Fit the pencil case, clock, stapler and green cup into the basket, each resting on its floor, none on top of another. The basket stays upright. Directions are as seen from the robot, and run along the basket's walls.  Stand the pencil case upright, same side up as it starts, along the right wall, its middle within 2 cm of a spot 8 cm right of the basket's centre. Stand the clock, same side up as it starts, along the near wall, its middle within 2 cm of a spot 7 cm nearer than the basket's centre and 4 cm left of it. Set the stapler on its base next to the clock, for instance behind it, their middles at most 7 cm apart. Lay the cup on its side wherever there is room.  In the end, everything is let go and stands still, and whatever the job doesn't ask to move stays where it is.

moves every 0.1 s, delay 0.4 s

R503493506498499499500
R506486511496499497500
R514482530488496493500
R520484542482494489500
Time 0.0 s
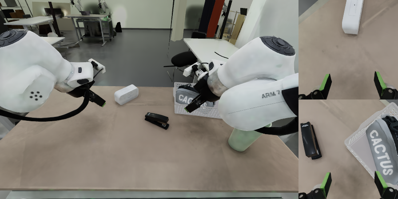C538 R546593358479586547573481566083e599481240 L442594363517587546584511447082e394482241

R524490554477493487500
R521495554477492487500
R518500545480494490500
R518500541485496493500
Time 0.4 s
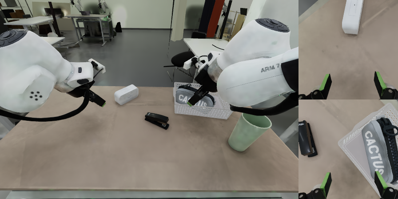C538 R550588365484592537569483571083e598481244 L442594363517587546584511447082e394482241

R512502525491497496500
R506503515495498498500
R501502504
hold
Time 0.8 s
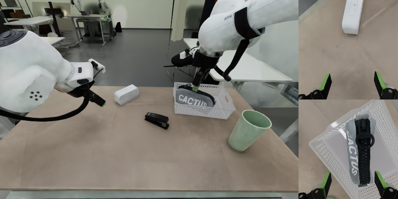C538 R560587385498600507560496580083e591485270 L442594363517587546584511447082e394482241

hold
hold
R501514502
R501526503
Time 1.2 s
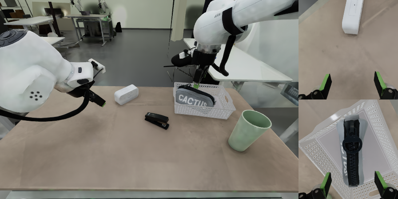C538 R562589390501600500558500581083e589490279 L442594363517587546584511447082e394482241

R502530504
R501523503
R500514501
R499514500
R499514501
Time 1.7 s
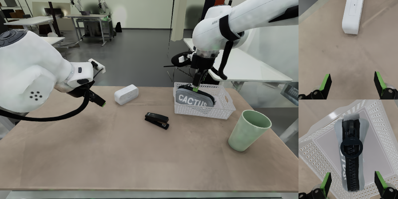C538 R563596391501600499558500581083e588491281 L442594363517587546584511447082e394482241

R499509501
R500506500
R500506500
R500509500
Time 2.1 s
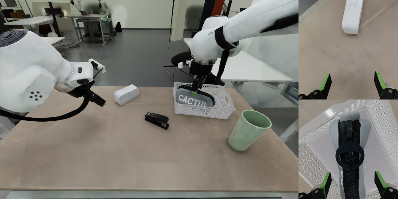C538 R563602391501600500558500581083e588492284 L442594363517587546584511447082e394482241

R499509501
R499507501
R499503501501500500460
R500502500501500500460
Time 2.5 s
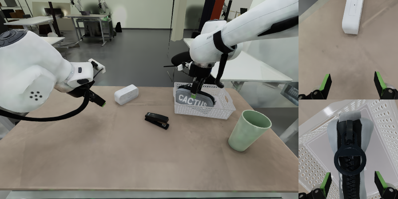C538 R563605391501600500558500581083e587493285 L442594363517587546584511447082e394482241

R500501500501500500460
R500500499500500500460
R500501499500500500460
R500502499500500500460
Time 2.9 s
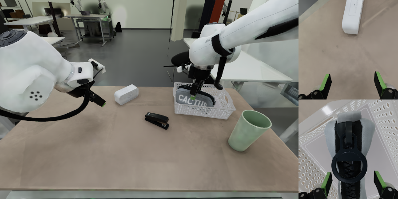C538 R563607392501600500558500581076e587493285 L442594363517587546584511447082e394482241

R500501499500500500460
hold
hold
hold
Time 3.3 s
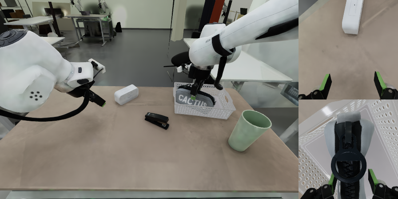C538 R563607392501600500558499581062e587493285 L442594363517587546584511447082e394482241

R500492499
R500482499
R500458500
R500440501
R508442499499510500490
R516456498499520500490
R524478498500527500490
R526488497500530500490
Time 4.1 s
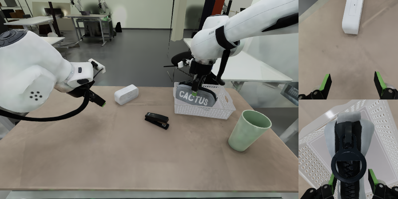C538 R563597392500600501558499582062e588491282 L442594363517587546584511447082e394482241

R526495495500530500490
R526497496500531500490
R526499497500531500490
R526501497501530500490
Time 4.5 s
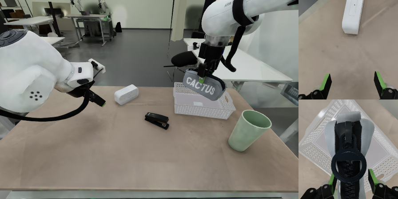C538 R570582391501600500581499559061e591488277 L442594363517587546584511447082e394482241

R525504497501526500490
R524505496501521500490
R516505498500514500490
R510504500501508501490
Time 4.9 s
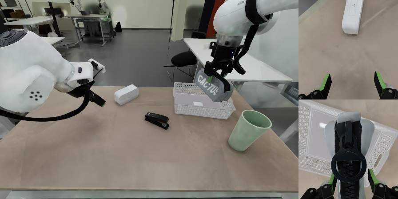C538 R582582389501600499599499516061e594487274 L442594363517587546584511447082e394482241

R502501500501503501490
hold
R500497500
R499497501
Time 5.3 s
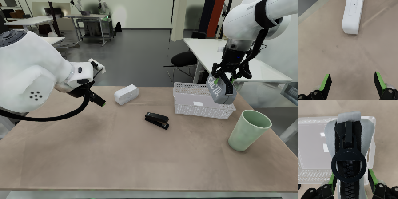C538 R590585387501600499599498489061e596486273 L442594363517587546584511447082e394482241

R500497501
R500497501
hold
hold
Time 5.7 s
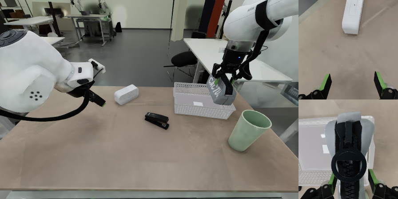C538 R591585387501600500599499487061e596486273 L442594363517587546584511447082e394482241

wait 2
R501515501
R502530502500498500490
R502528502
R500522502
R499516500
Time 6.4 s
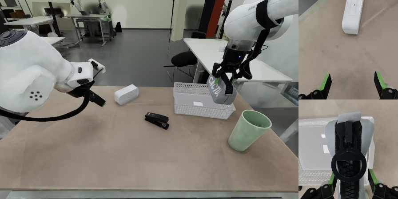C538 R591585387501600500599499487061e596486273 L442594363517587546584511447082e394482241

R500520500
R500520501
R500513502
R500510500
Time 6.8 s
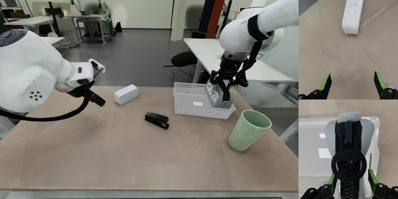C538 R591595388501600500599499489061e595488276 L442594363517587546584511447082e394482241

R500510500
R499508501
R499507501
R500507501
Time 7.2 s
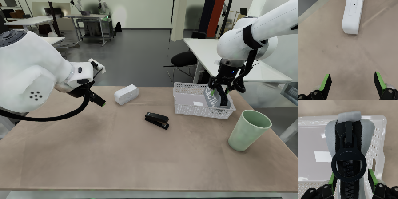C538 R591601388501600500599499489061e594489278 L442594363517587546584511447082e394482241

R500509500
R500507501
R500504501500500500514
R500502501500500500508
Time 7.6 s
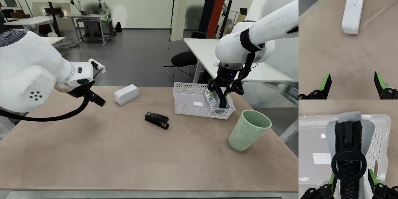C538 R591605388501600500599499489061e594489280 L442594363517587546584511447082e394482241

R500502500500500500508
hold
hold
hold
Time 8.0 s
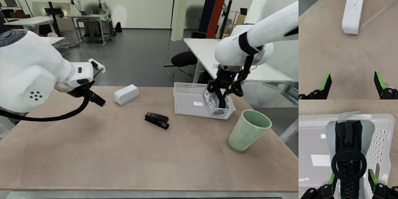C538 R591607388501600500599499489064e594490281 L442594363517587546584511447082e394482241

R500491500
R500480500
R500458497500497502500
R502444494499493504500
R506446481500485509514
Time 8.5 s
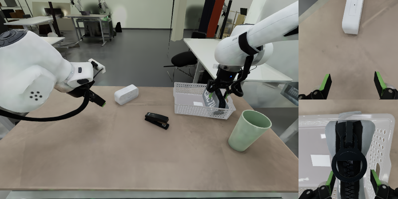C538 R591607388501600500599499489069e594490281 L442594363517587546584511447082e394482241

R508456471501479514514
R511470462503477516512
R511475461504477517500
R509481461506476517500
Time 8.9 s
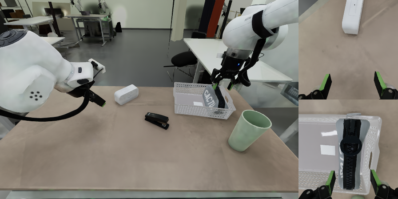C538 R592589386496600500600504498070e596486272 L442594363517587546584511447082e394482241

R510484462508475517500
R510487461510476517500
R509488461510477518500
R509492461512478518500
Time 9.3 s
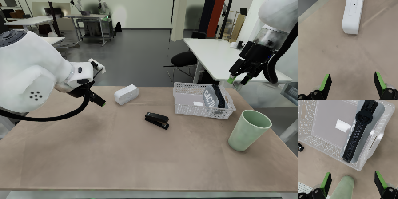C538 R596576372473596500591525532083e602482257 L442594363517587546584511447082e394482241

R510495462513478518500
R510501460516479517500
R510505460516480517500
R509515462517482517500
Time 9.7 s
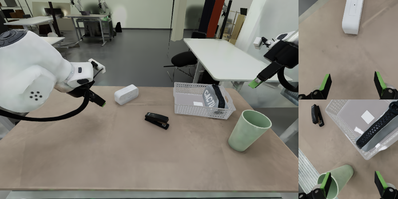C538 R600570356450587500565538566083e607481244 L442594363517587546584511447082e394482241

R508522464518483518500
R506535472519485517500
R504542477519486516500
R501544488515489513500
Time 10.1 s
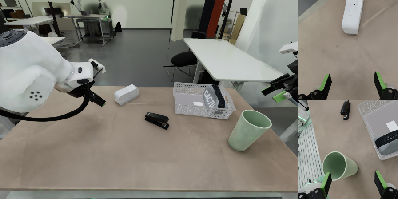C538 R604571340430571499531532590083e611482236 L442594363517587546584511447082e394482241

R499541494512492510500
R499528499508495506500
R500517500504498504500
R501503501
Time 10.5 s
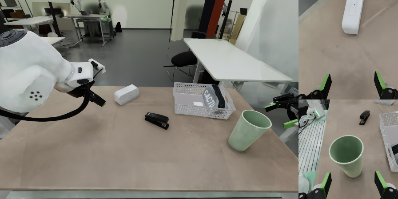C538 R606585328415553500506509599083e614482241 L442594363517587546584511447082e394482241

hold
hold
hold
R486507498
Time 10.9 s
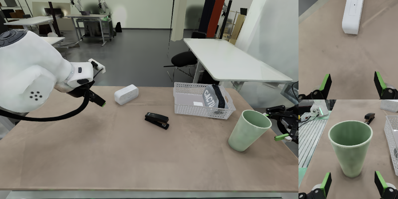C538 R606596327411546499499499600083e613483257 L442594363517587546584511447082e394482241

R476512498
R474515499
R481511500
R486507501
R486507500
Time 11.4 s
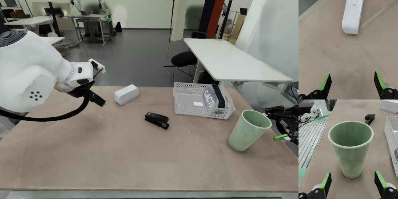C538 R603597327411545499499499600083e612483257 L442594363517587546584511447082e394482241

R488507500
R492505500
R494504500
R493503500
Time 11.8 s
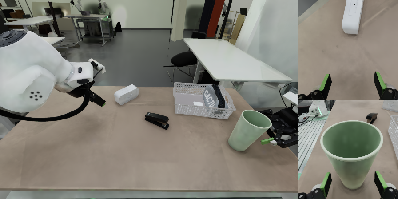C538 R595601326411545499499499600083e612483257 L442594363517587546584511447082e394482241

R492504500
R492504500
R495504500
R497503500500500500460
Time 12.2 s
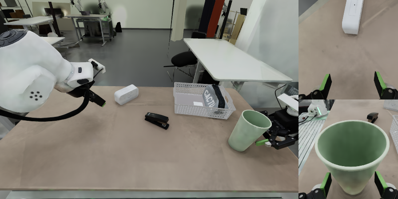C538 R592603326411545499499499600083e611483257 L442594363517587546584511447082e394482241

R498502501500500500460
R499501501500500500460
R499502500500500499460
R500501500500500499460
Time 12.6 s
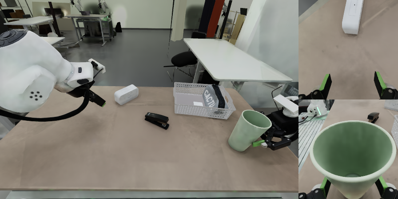C538 R589604326411545499499499600083e611482257 L442594363517587546584511447082e394482241

R500501500500500499460
hold
hold
hold
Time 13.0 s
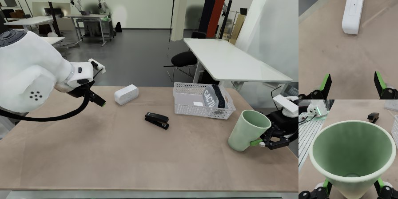C538 R589604326411545499499499600076e611482257 L442594363517587546584511447082e394482241

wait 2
R500491500
R500481500
R498458506500501494490
R497443511501503488490
R490442524501504481490
R486454531500505479490
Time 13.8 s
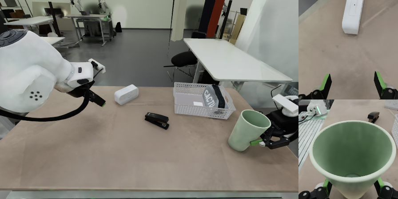C538 R589602327411546499498499600076e611482252 L442594363517587546584511447082e394482241

R483473543500505475490
R482476547501506475490
R484481547502507474490
R484486547501507474490
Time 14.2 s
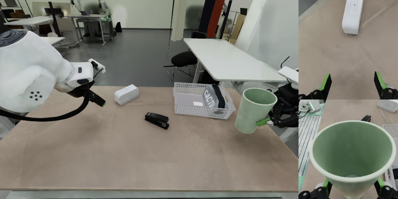C538 R588583332420560504502497600076e616484227 L442594363517587546584511447082e394482241

R483493550502507473490
R485496550503508473490
R486499550504509473490
R486502550504509473490
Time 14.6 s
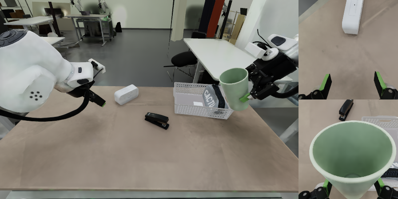C538 R580572353452587512510492599076e609482230 L442594363517587546584511447082e394482241

R485507552505508474490
R487510553505508475490
R487516552505509476490
R488520552506508477490
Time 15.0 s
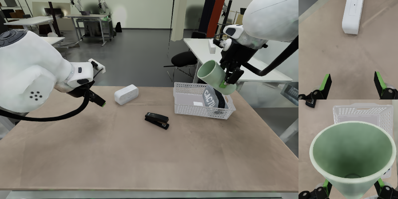C538 R573571374491597521516481597076e599481246 L442594363517587546584511447082e394482241

R491527541505506482490
R496530530504505487490
R502520515502504492490
R503512507502503495490
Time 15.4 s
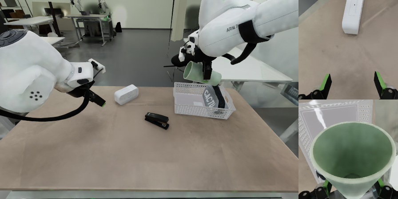C538 R567576392523593527517469593076e592484266 L442594363517587546584511447082e394482241

R503503500
R504499500
R504499500
R504498500
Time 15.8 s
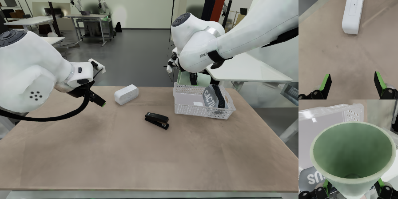C538 R564589405543585531515460590076e585493284 L442594363517587546584511447082e394482241

R503498500
R503499500
R502499500
hold
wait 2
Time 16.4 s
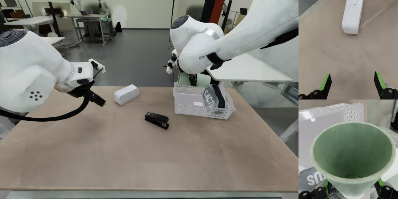C538 R564589406545584531515459590076e585494285 L442594363517587546584511447082e394482241

hold
hold
R500515500500499501490
R500530500
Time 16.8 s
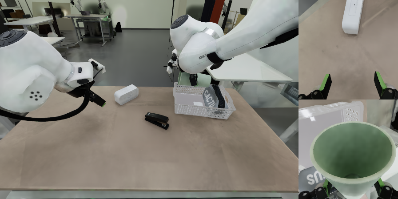C538 R565589406545584531516459590076e584494285 L442594363517587546584511447082e394482241

R500528500
R501522502
R500516501
R500519500
R500519501
R500512501
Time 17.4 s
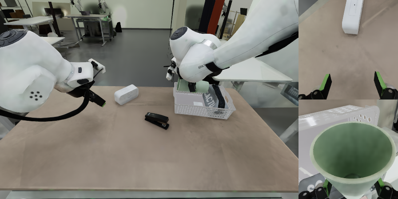C538 R565599405544584530515459590076e584496288 L442594363517587546584511447082e394482241

R500510500
R500510500
R500507501
R500506501
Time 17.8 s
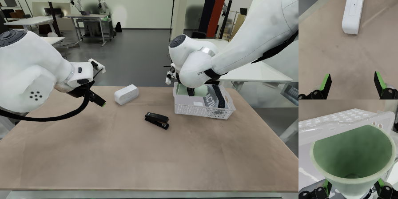C538 R565606405544584531515459590076e583498290 L442594363517587546584511447082e394482241

R500507501
R500508501
R500506501
R500502500500500500514
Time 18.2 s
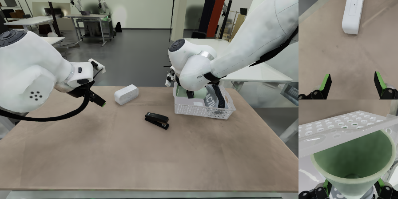C538 R565609405544584531515459590076e583499292 L442594363517587546584511447082e394482241

R500502500500500500507
R500502500500500500507
hold
hold
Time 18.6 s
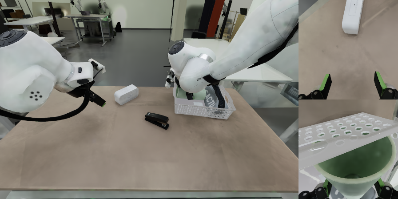C538 R565612406544584531515459590076e582499293 L442594363517587546584511447082e394482241

hold
hold
hold
R496491497
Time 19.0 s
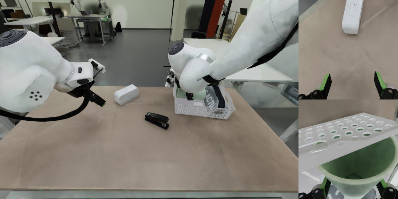C538 R565612405544584530515459590083e582499292 L442594363517587546584511447082e394482241

R491482494
R481462485499500502500
R475451477498501503500
R466457466496504508477
R459473459495506511477
R455489455493506514479
R456492455493507515488
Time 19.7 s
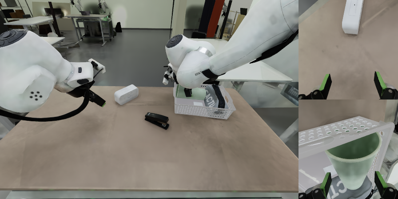C538 R559602403543585531516459590083e582496288 L442594363517587546584511447082e394482241

R456496454491508516500
R455499454491509515500
R454504454491508514500
R454505454492507513500
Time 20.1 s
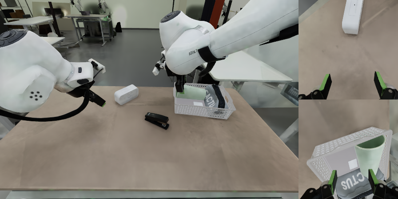C538 R543592389532592523528467590062e583491279 L442594363517587546584511447082e394482241

R462508461494506511500
R468511468495504508500
R481512480497503504500
R488510489498501502500
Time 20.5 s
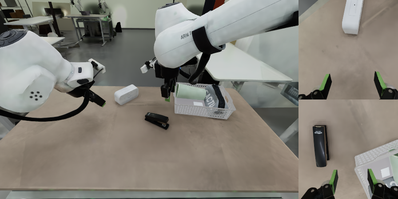C538 R521591367511599507546489588059e583488273 L442594363517587546584511447082e394482241

R496505497
R498502499
hold
hold
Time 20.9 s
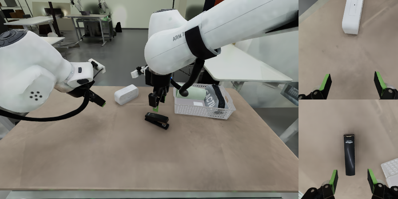C538 R510595356501600501551499586059e582487271 L442594363517587546584511447082e394482241

R500511499
R500521499
R500524500
R500518501
R500511501
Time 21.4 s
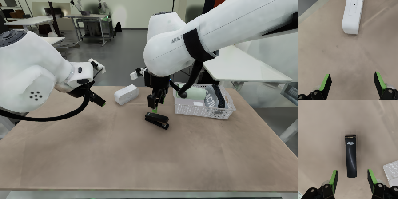C538 R509597356501600500551499586059e581488271 L442594363517587546584511447082e394482241

R500511500
R500511500
R500508500
R500506501
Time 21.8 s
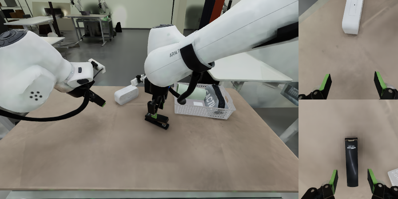C538 R509605355501600500551500586059e580489274 L442594363517587546584511447082e394482241

R500507501
R501509501
R501507500
R500504500501500500460
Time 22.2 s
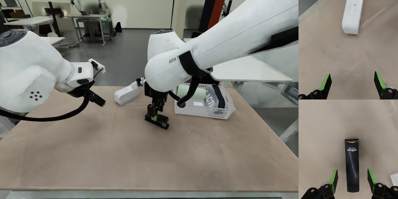C538 R509608355500600500551500586059e579490276 L442594363517587546584511447082e394482241

R500502500501500500460
R500501500500500500460
R501501500500501500460
R500500501500500500462
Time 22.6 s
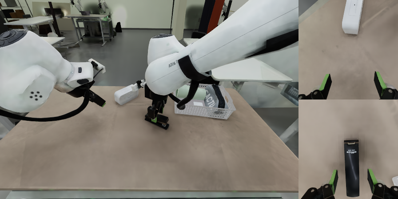C538 R509611355500600500551500586058e579491277 L442594363517587546584511447082e394482241

R500500500500500500471
R500500500500500500473
R500500500500500500473
R500490500500500500473
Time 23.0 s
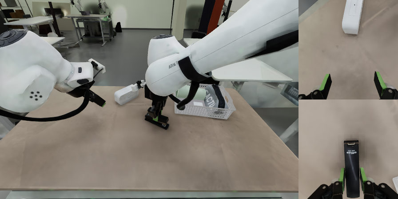C538 R509611355500600500551500586028e579491277 L442594363517587546584511447082e394482241

R500480500
R507459504500497500490
R514447507500495500490
R528449516499493500490
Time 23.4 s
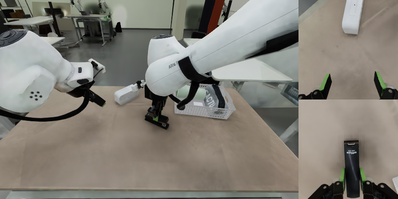C538 R509611355500600500551499586027e579490276 L442594363517587546584511447082e394482241

R537460523499491500490
R545475530499490500490
R547480531499489500490
R548486530499488500490
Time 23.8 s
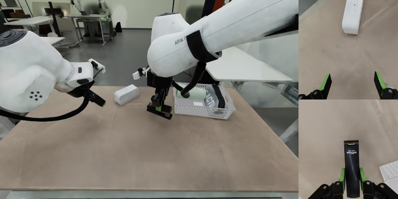C538 R513594358500600501547499588027e583487271 L442594363517587546584511447082e394482241

R548489531500488500490
R549497532500490500490
R549502532500490500490
R541509528499492500490
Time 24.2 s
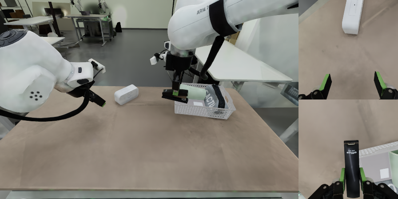C538 R532584371500600501532499595027e587486269 L442594363517587546584511447082e394482241

R534512524500495500490
R517512514500497500490
R508510507
R501504501
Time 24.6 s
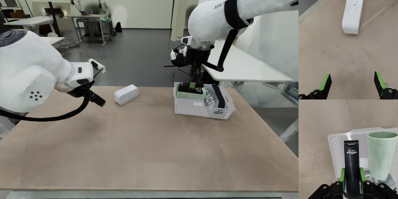C538 R553583384500600501518499598027e590487273 L442594363517587546584511447082e394482241

hold
hold
hold
R501514500501499500490
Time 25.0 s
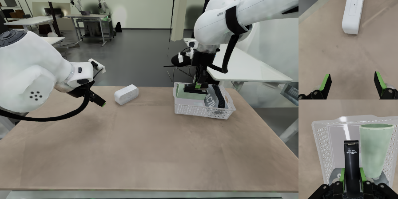C538 R560588389500600500514500599027e592489278 L442594363517587546584511447082e394482241

R500530500
R500529500
R500524502
R500517501
R500519500
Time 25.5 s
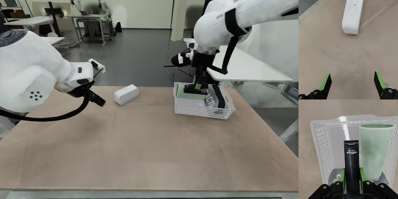C538 R560589389500600501514499599027e592489278 L442594363517587546584511447082e394482241

R500519501
R500513501
R500511500
R500511500
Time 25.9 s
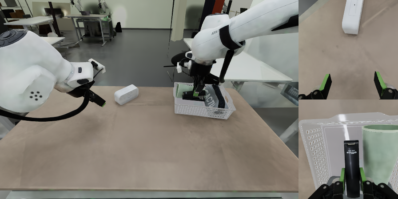C538 R560601389500600501513499599027e591490281 L442594363517587546584511447082e394482241

R500508501
R500506501
R499507500
R499509500
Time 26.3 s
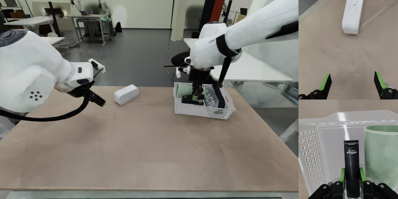C538 R560607389500600501513499599027e591492283 L442594363517587546584511447082e394482241

R500507500
R500503501500500499514
R500501500500500499507
R500502500500500500507
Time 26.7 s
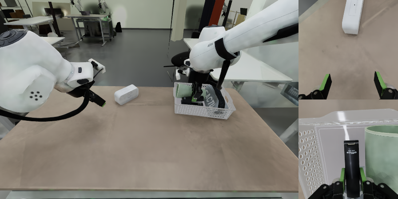C538 R560609389500600501513499599027e591492285 L442594363517587546584511447082e394482241

hold
hold
hold
hold
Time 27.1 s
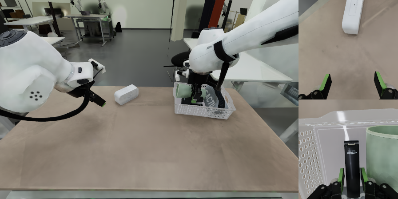C538 R560611389500600501513499599033e590493285 L442594363517587546584511447082e394482241

hold
hold
hold
hold
R500489500 L505496507500501500500
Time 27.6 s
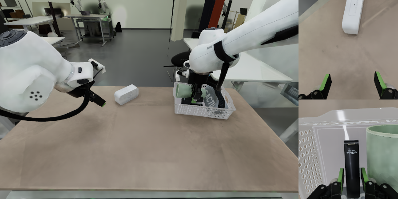C538 R560611389500600501513499599034e590493285 L442594363517587546584511447082e394482241

R500478500 L509491514499502499500
R503453498 L521491532498506498500
R506437497 L529494545497510497500
R527439493500501502540 L534501554496512495500
R545451490500502504540 L534502554496512495500
R562471487500502505540 L529502545497510495500
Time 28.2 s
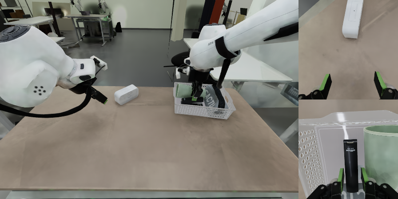C538 R560605389500600502513498599034e591491282 L445591367519587546583510445082e396482245

R562477485500501505537 L525504538498507496500
R562486484500501506529 L516507523499504498500
R565490485500501506520 L510507514500503499500
R566496485500501505512 L504503503
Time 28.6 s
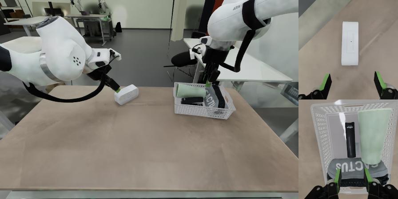C538 R573582387496600503515498599049e595486271 L458591387531587538574503433082e404485263

R564498486500501505500
R554503487500501504500
R547507489500501503500
R526510493
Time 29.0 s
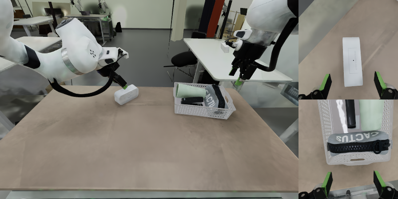C538 R601576381488599503517499598081e600483262 L464594396535587535570501428082e410489273

R514510497
R504505500
hold
hold
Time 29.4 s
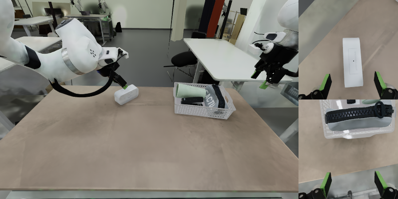C538 R622577376484599504519500598082e603482261 L464594396535587535570501428082e410489273

hold
hold
L505510504
L508518508
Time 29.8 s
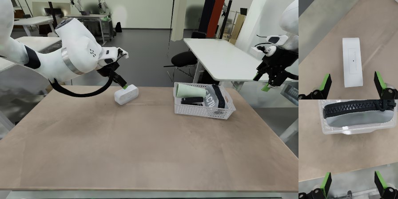C538 R625580376483599504519499598082e604483261 L464594396535587535569501428082e410489273

L509521510
L507515510
L505509507
L504509506
L504510505
L503507505
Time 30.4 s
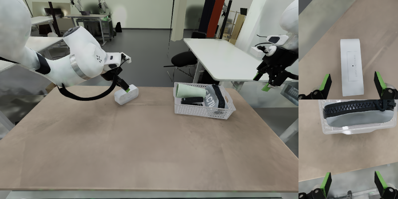C538 R625580376483599504519500598082e604483261 L466600398535587535569500428082e413492277

L503505505
L503505505
L504507504
L503506504
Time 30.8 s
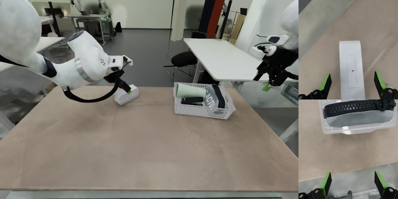C538 R625580376483599504519500598082e604483261 L468604399535587535569500428082e415494280

L501503503500499500460
L500501503500499500460
L501500502500499500460
L500501502500500500460
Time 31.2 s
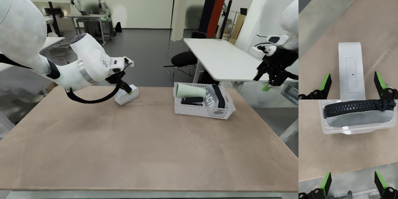C538 R625580376483599504519500598082e604483261 L469606400535587535569500428082e416495282

L500501502500500500460
L500501502500500500460
L501501501500500500460
L501501500500500500460
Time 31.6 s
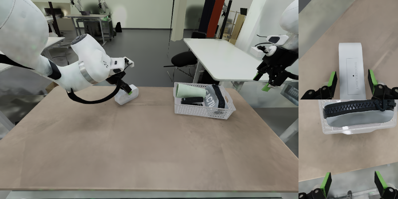C538 R625580376483599504519500598082e604483261 L469606401535587535570500429062e416495282

L501491500500500500460
L501481500
L510459497500504501490
L519446493499508502490
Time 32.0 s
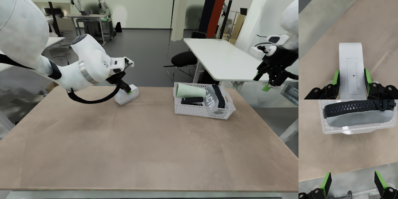C538 R625580376483599504519500598082e604483261 L469606401535587535570500429048e416495282

L537451489498512502490
L547465487498514503490
L555479487498516502490
L556481487499517502490
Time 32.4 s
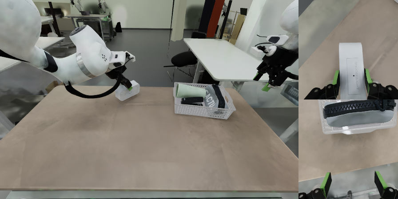C538 R625580376483599504519500598082e604483261 L472596400536587534567501426048e415493279

L555484487499518501490
L556487487499519501490
L558491487499519500490
L558493488500519499490
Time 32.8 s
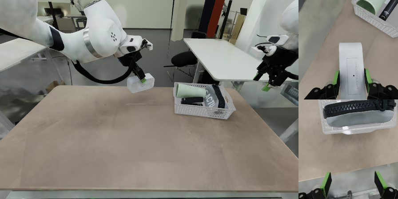C538 R625580376483599504519500598082e604483261 L493582394540589523549500413048e417493277

L558496487500518498490
L559497486500518498490
L560499487500516498490
L559501487500515498490
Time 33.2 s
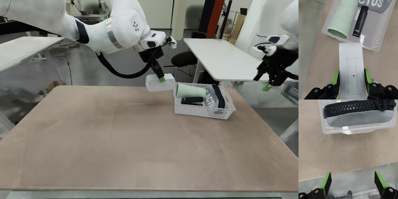C538 R625580376483599504519500598082e604483261 L514578388544589511526500403048e423498282

L552505489500511498490
L543508492500508498490
L525508496501504499490
L513506498501503500490
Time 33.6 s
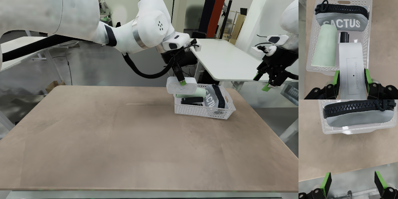C538 R625580376483599504519500598082e604483261 L542579380548588498497499400048e434510290

L503501500
L501497501
L500497501
L499497500
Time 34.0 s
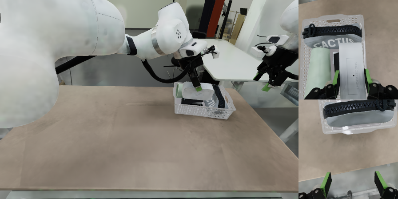C538 R625580376483599504519500598082e604483261 L558583377550586493486499401048e442522295

hold
hold
hold
hold
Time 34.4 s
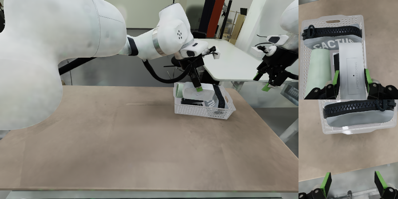C538 R625580376483599504519500598082e604483261 L558583377550587493485500401048e443523295

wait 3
L499515501
L498530502
L499527503
L501521502
L501516500
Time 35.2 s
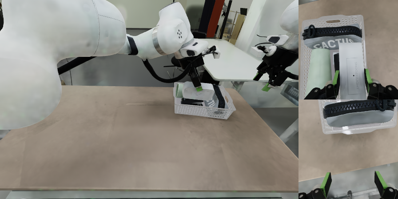C538 R625580376483599504519500598082e604483261 L558583377549587493485500401048e442523295

L501519500
L502519501
L502512501
L501510501
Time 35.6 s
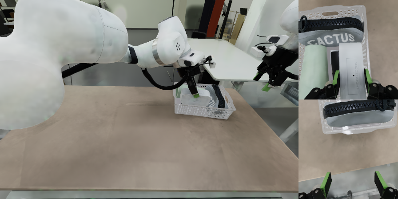C538 R625580376483599504519500598082e604483261 L557594377549587493485500401048e443524296

L501510501
L501508501
L501506501
L501506501
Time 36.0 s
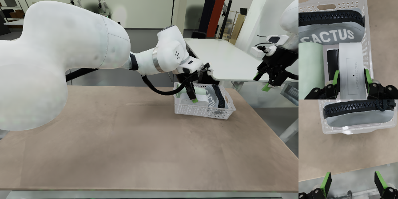C538 R625580376483599504519500598082e604483261 L557600377549587493485500401048e443526297

L501507501
L501507501
L501503500500500499514
L501501500500500499507
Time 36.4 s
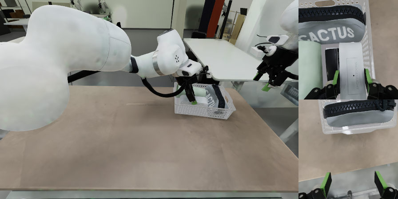C538 R625580376483599504519500598082e604483261 L557603377549587493485500401048e443526297

L501501501500500499507
hold
hold
hold
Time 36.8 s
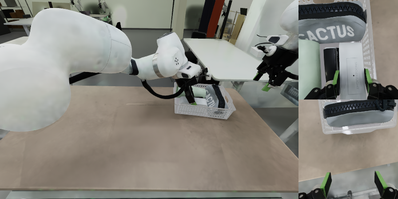C538 R625580376483599504519500598082e604483261 L557605377549587493485500401050e443527297

L500490500
L500478500
L495453498
L490438497
L472440492500500502528
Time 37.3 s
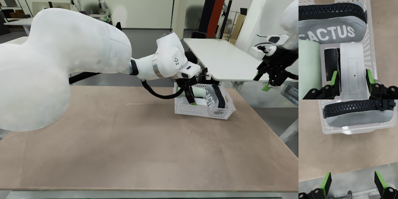C538 R625580376483599504519500598082e604483261 L557605377550586493485500401054e443526297

L458450487500500501528
L451473484500500501526
L454485483500500500517
L470501488500500500509
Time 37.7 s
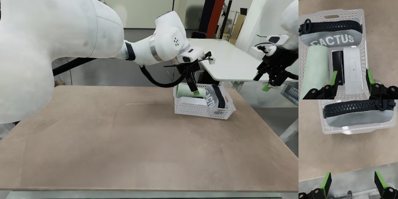C538 R625580376483599504519500598082e604483261 L555585376550586493485500401055e439519294

L483506493
L495505498
hold
L500498500
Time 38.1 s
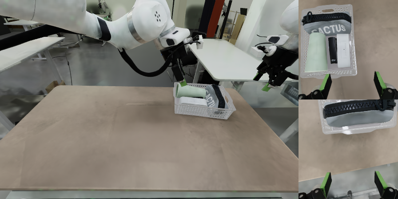C538 R625580376483599504519500598082e604483261 L536573371549587493485500401082e428502286

hold
hold
hold
hold
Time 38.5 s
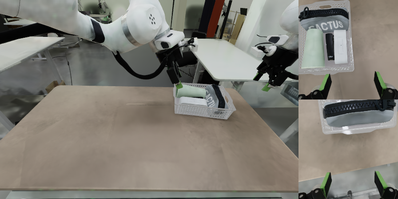C538 R625580376483599504519500598082e604483261 L534574370549587493485500401082e425500284

hold
hold
hold
hold
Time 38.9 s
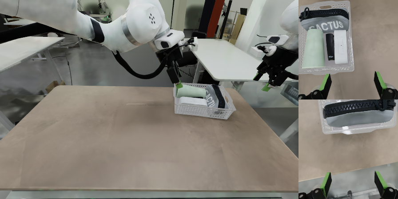C538 R625580376483599504519500598082e604483261 L534574370549587493485500401082e425500284

hold
hold
hold
hold
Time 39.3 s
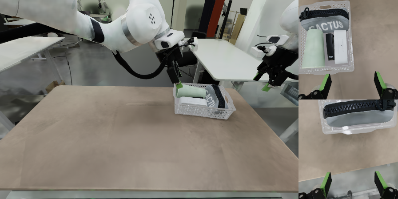C538 R625580376483599504519500598082e604483261 L534574370549587493485500401082e425500284

hold
hold
hold
hold
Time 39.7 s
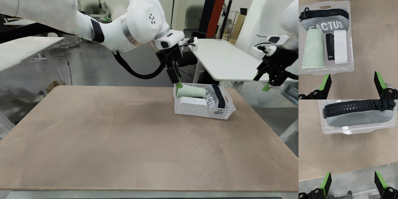C538 R625580376483599504519500598082e604483261 L534574370549587493485500401082e425500284

done
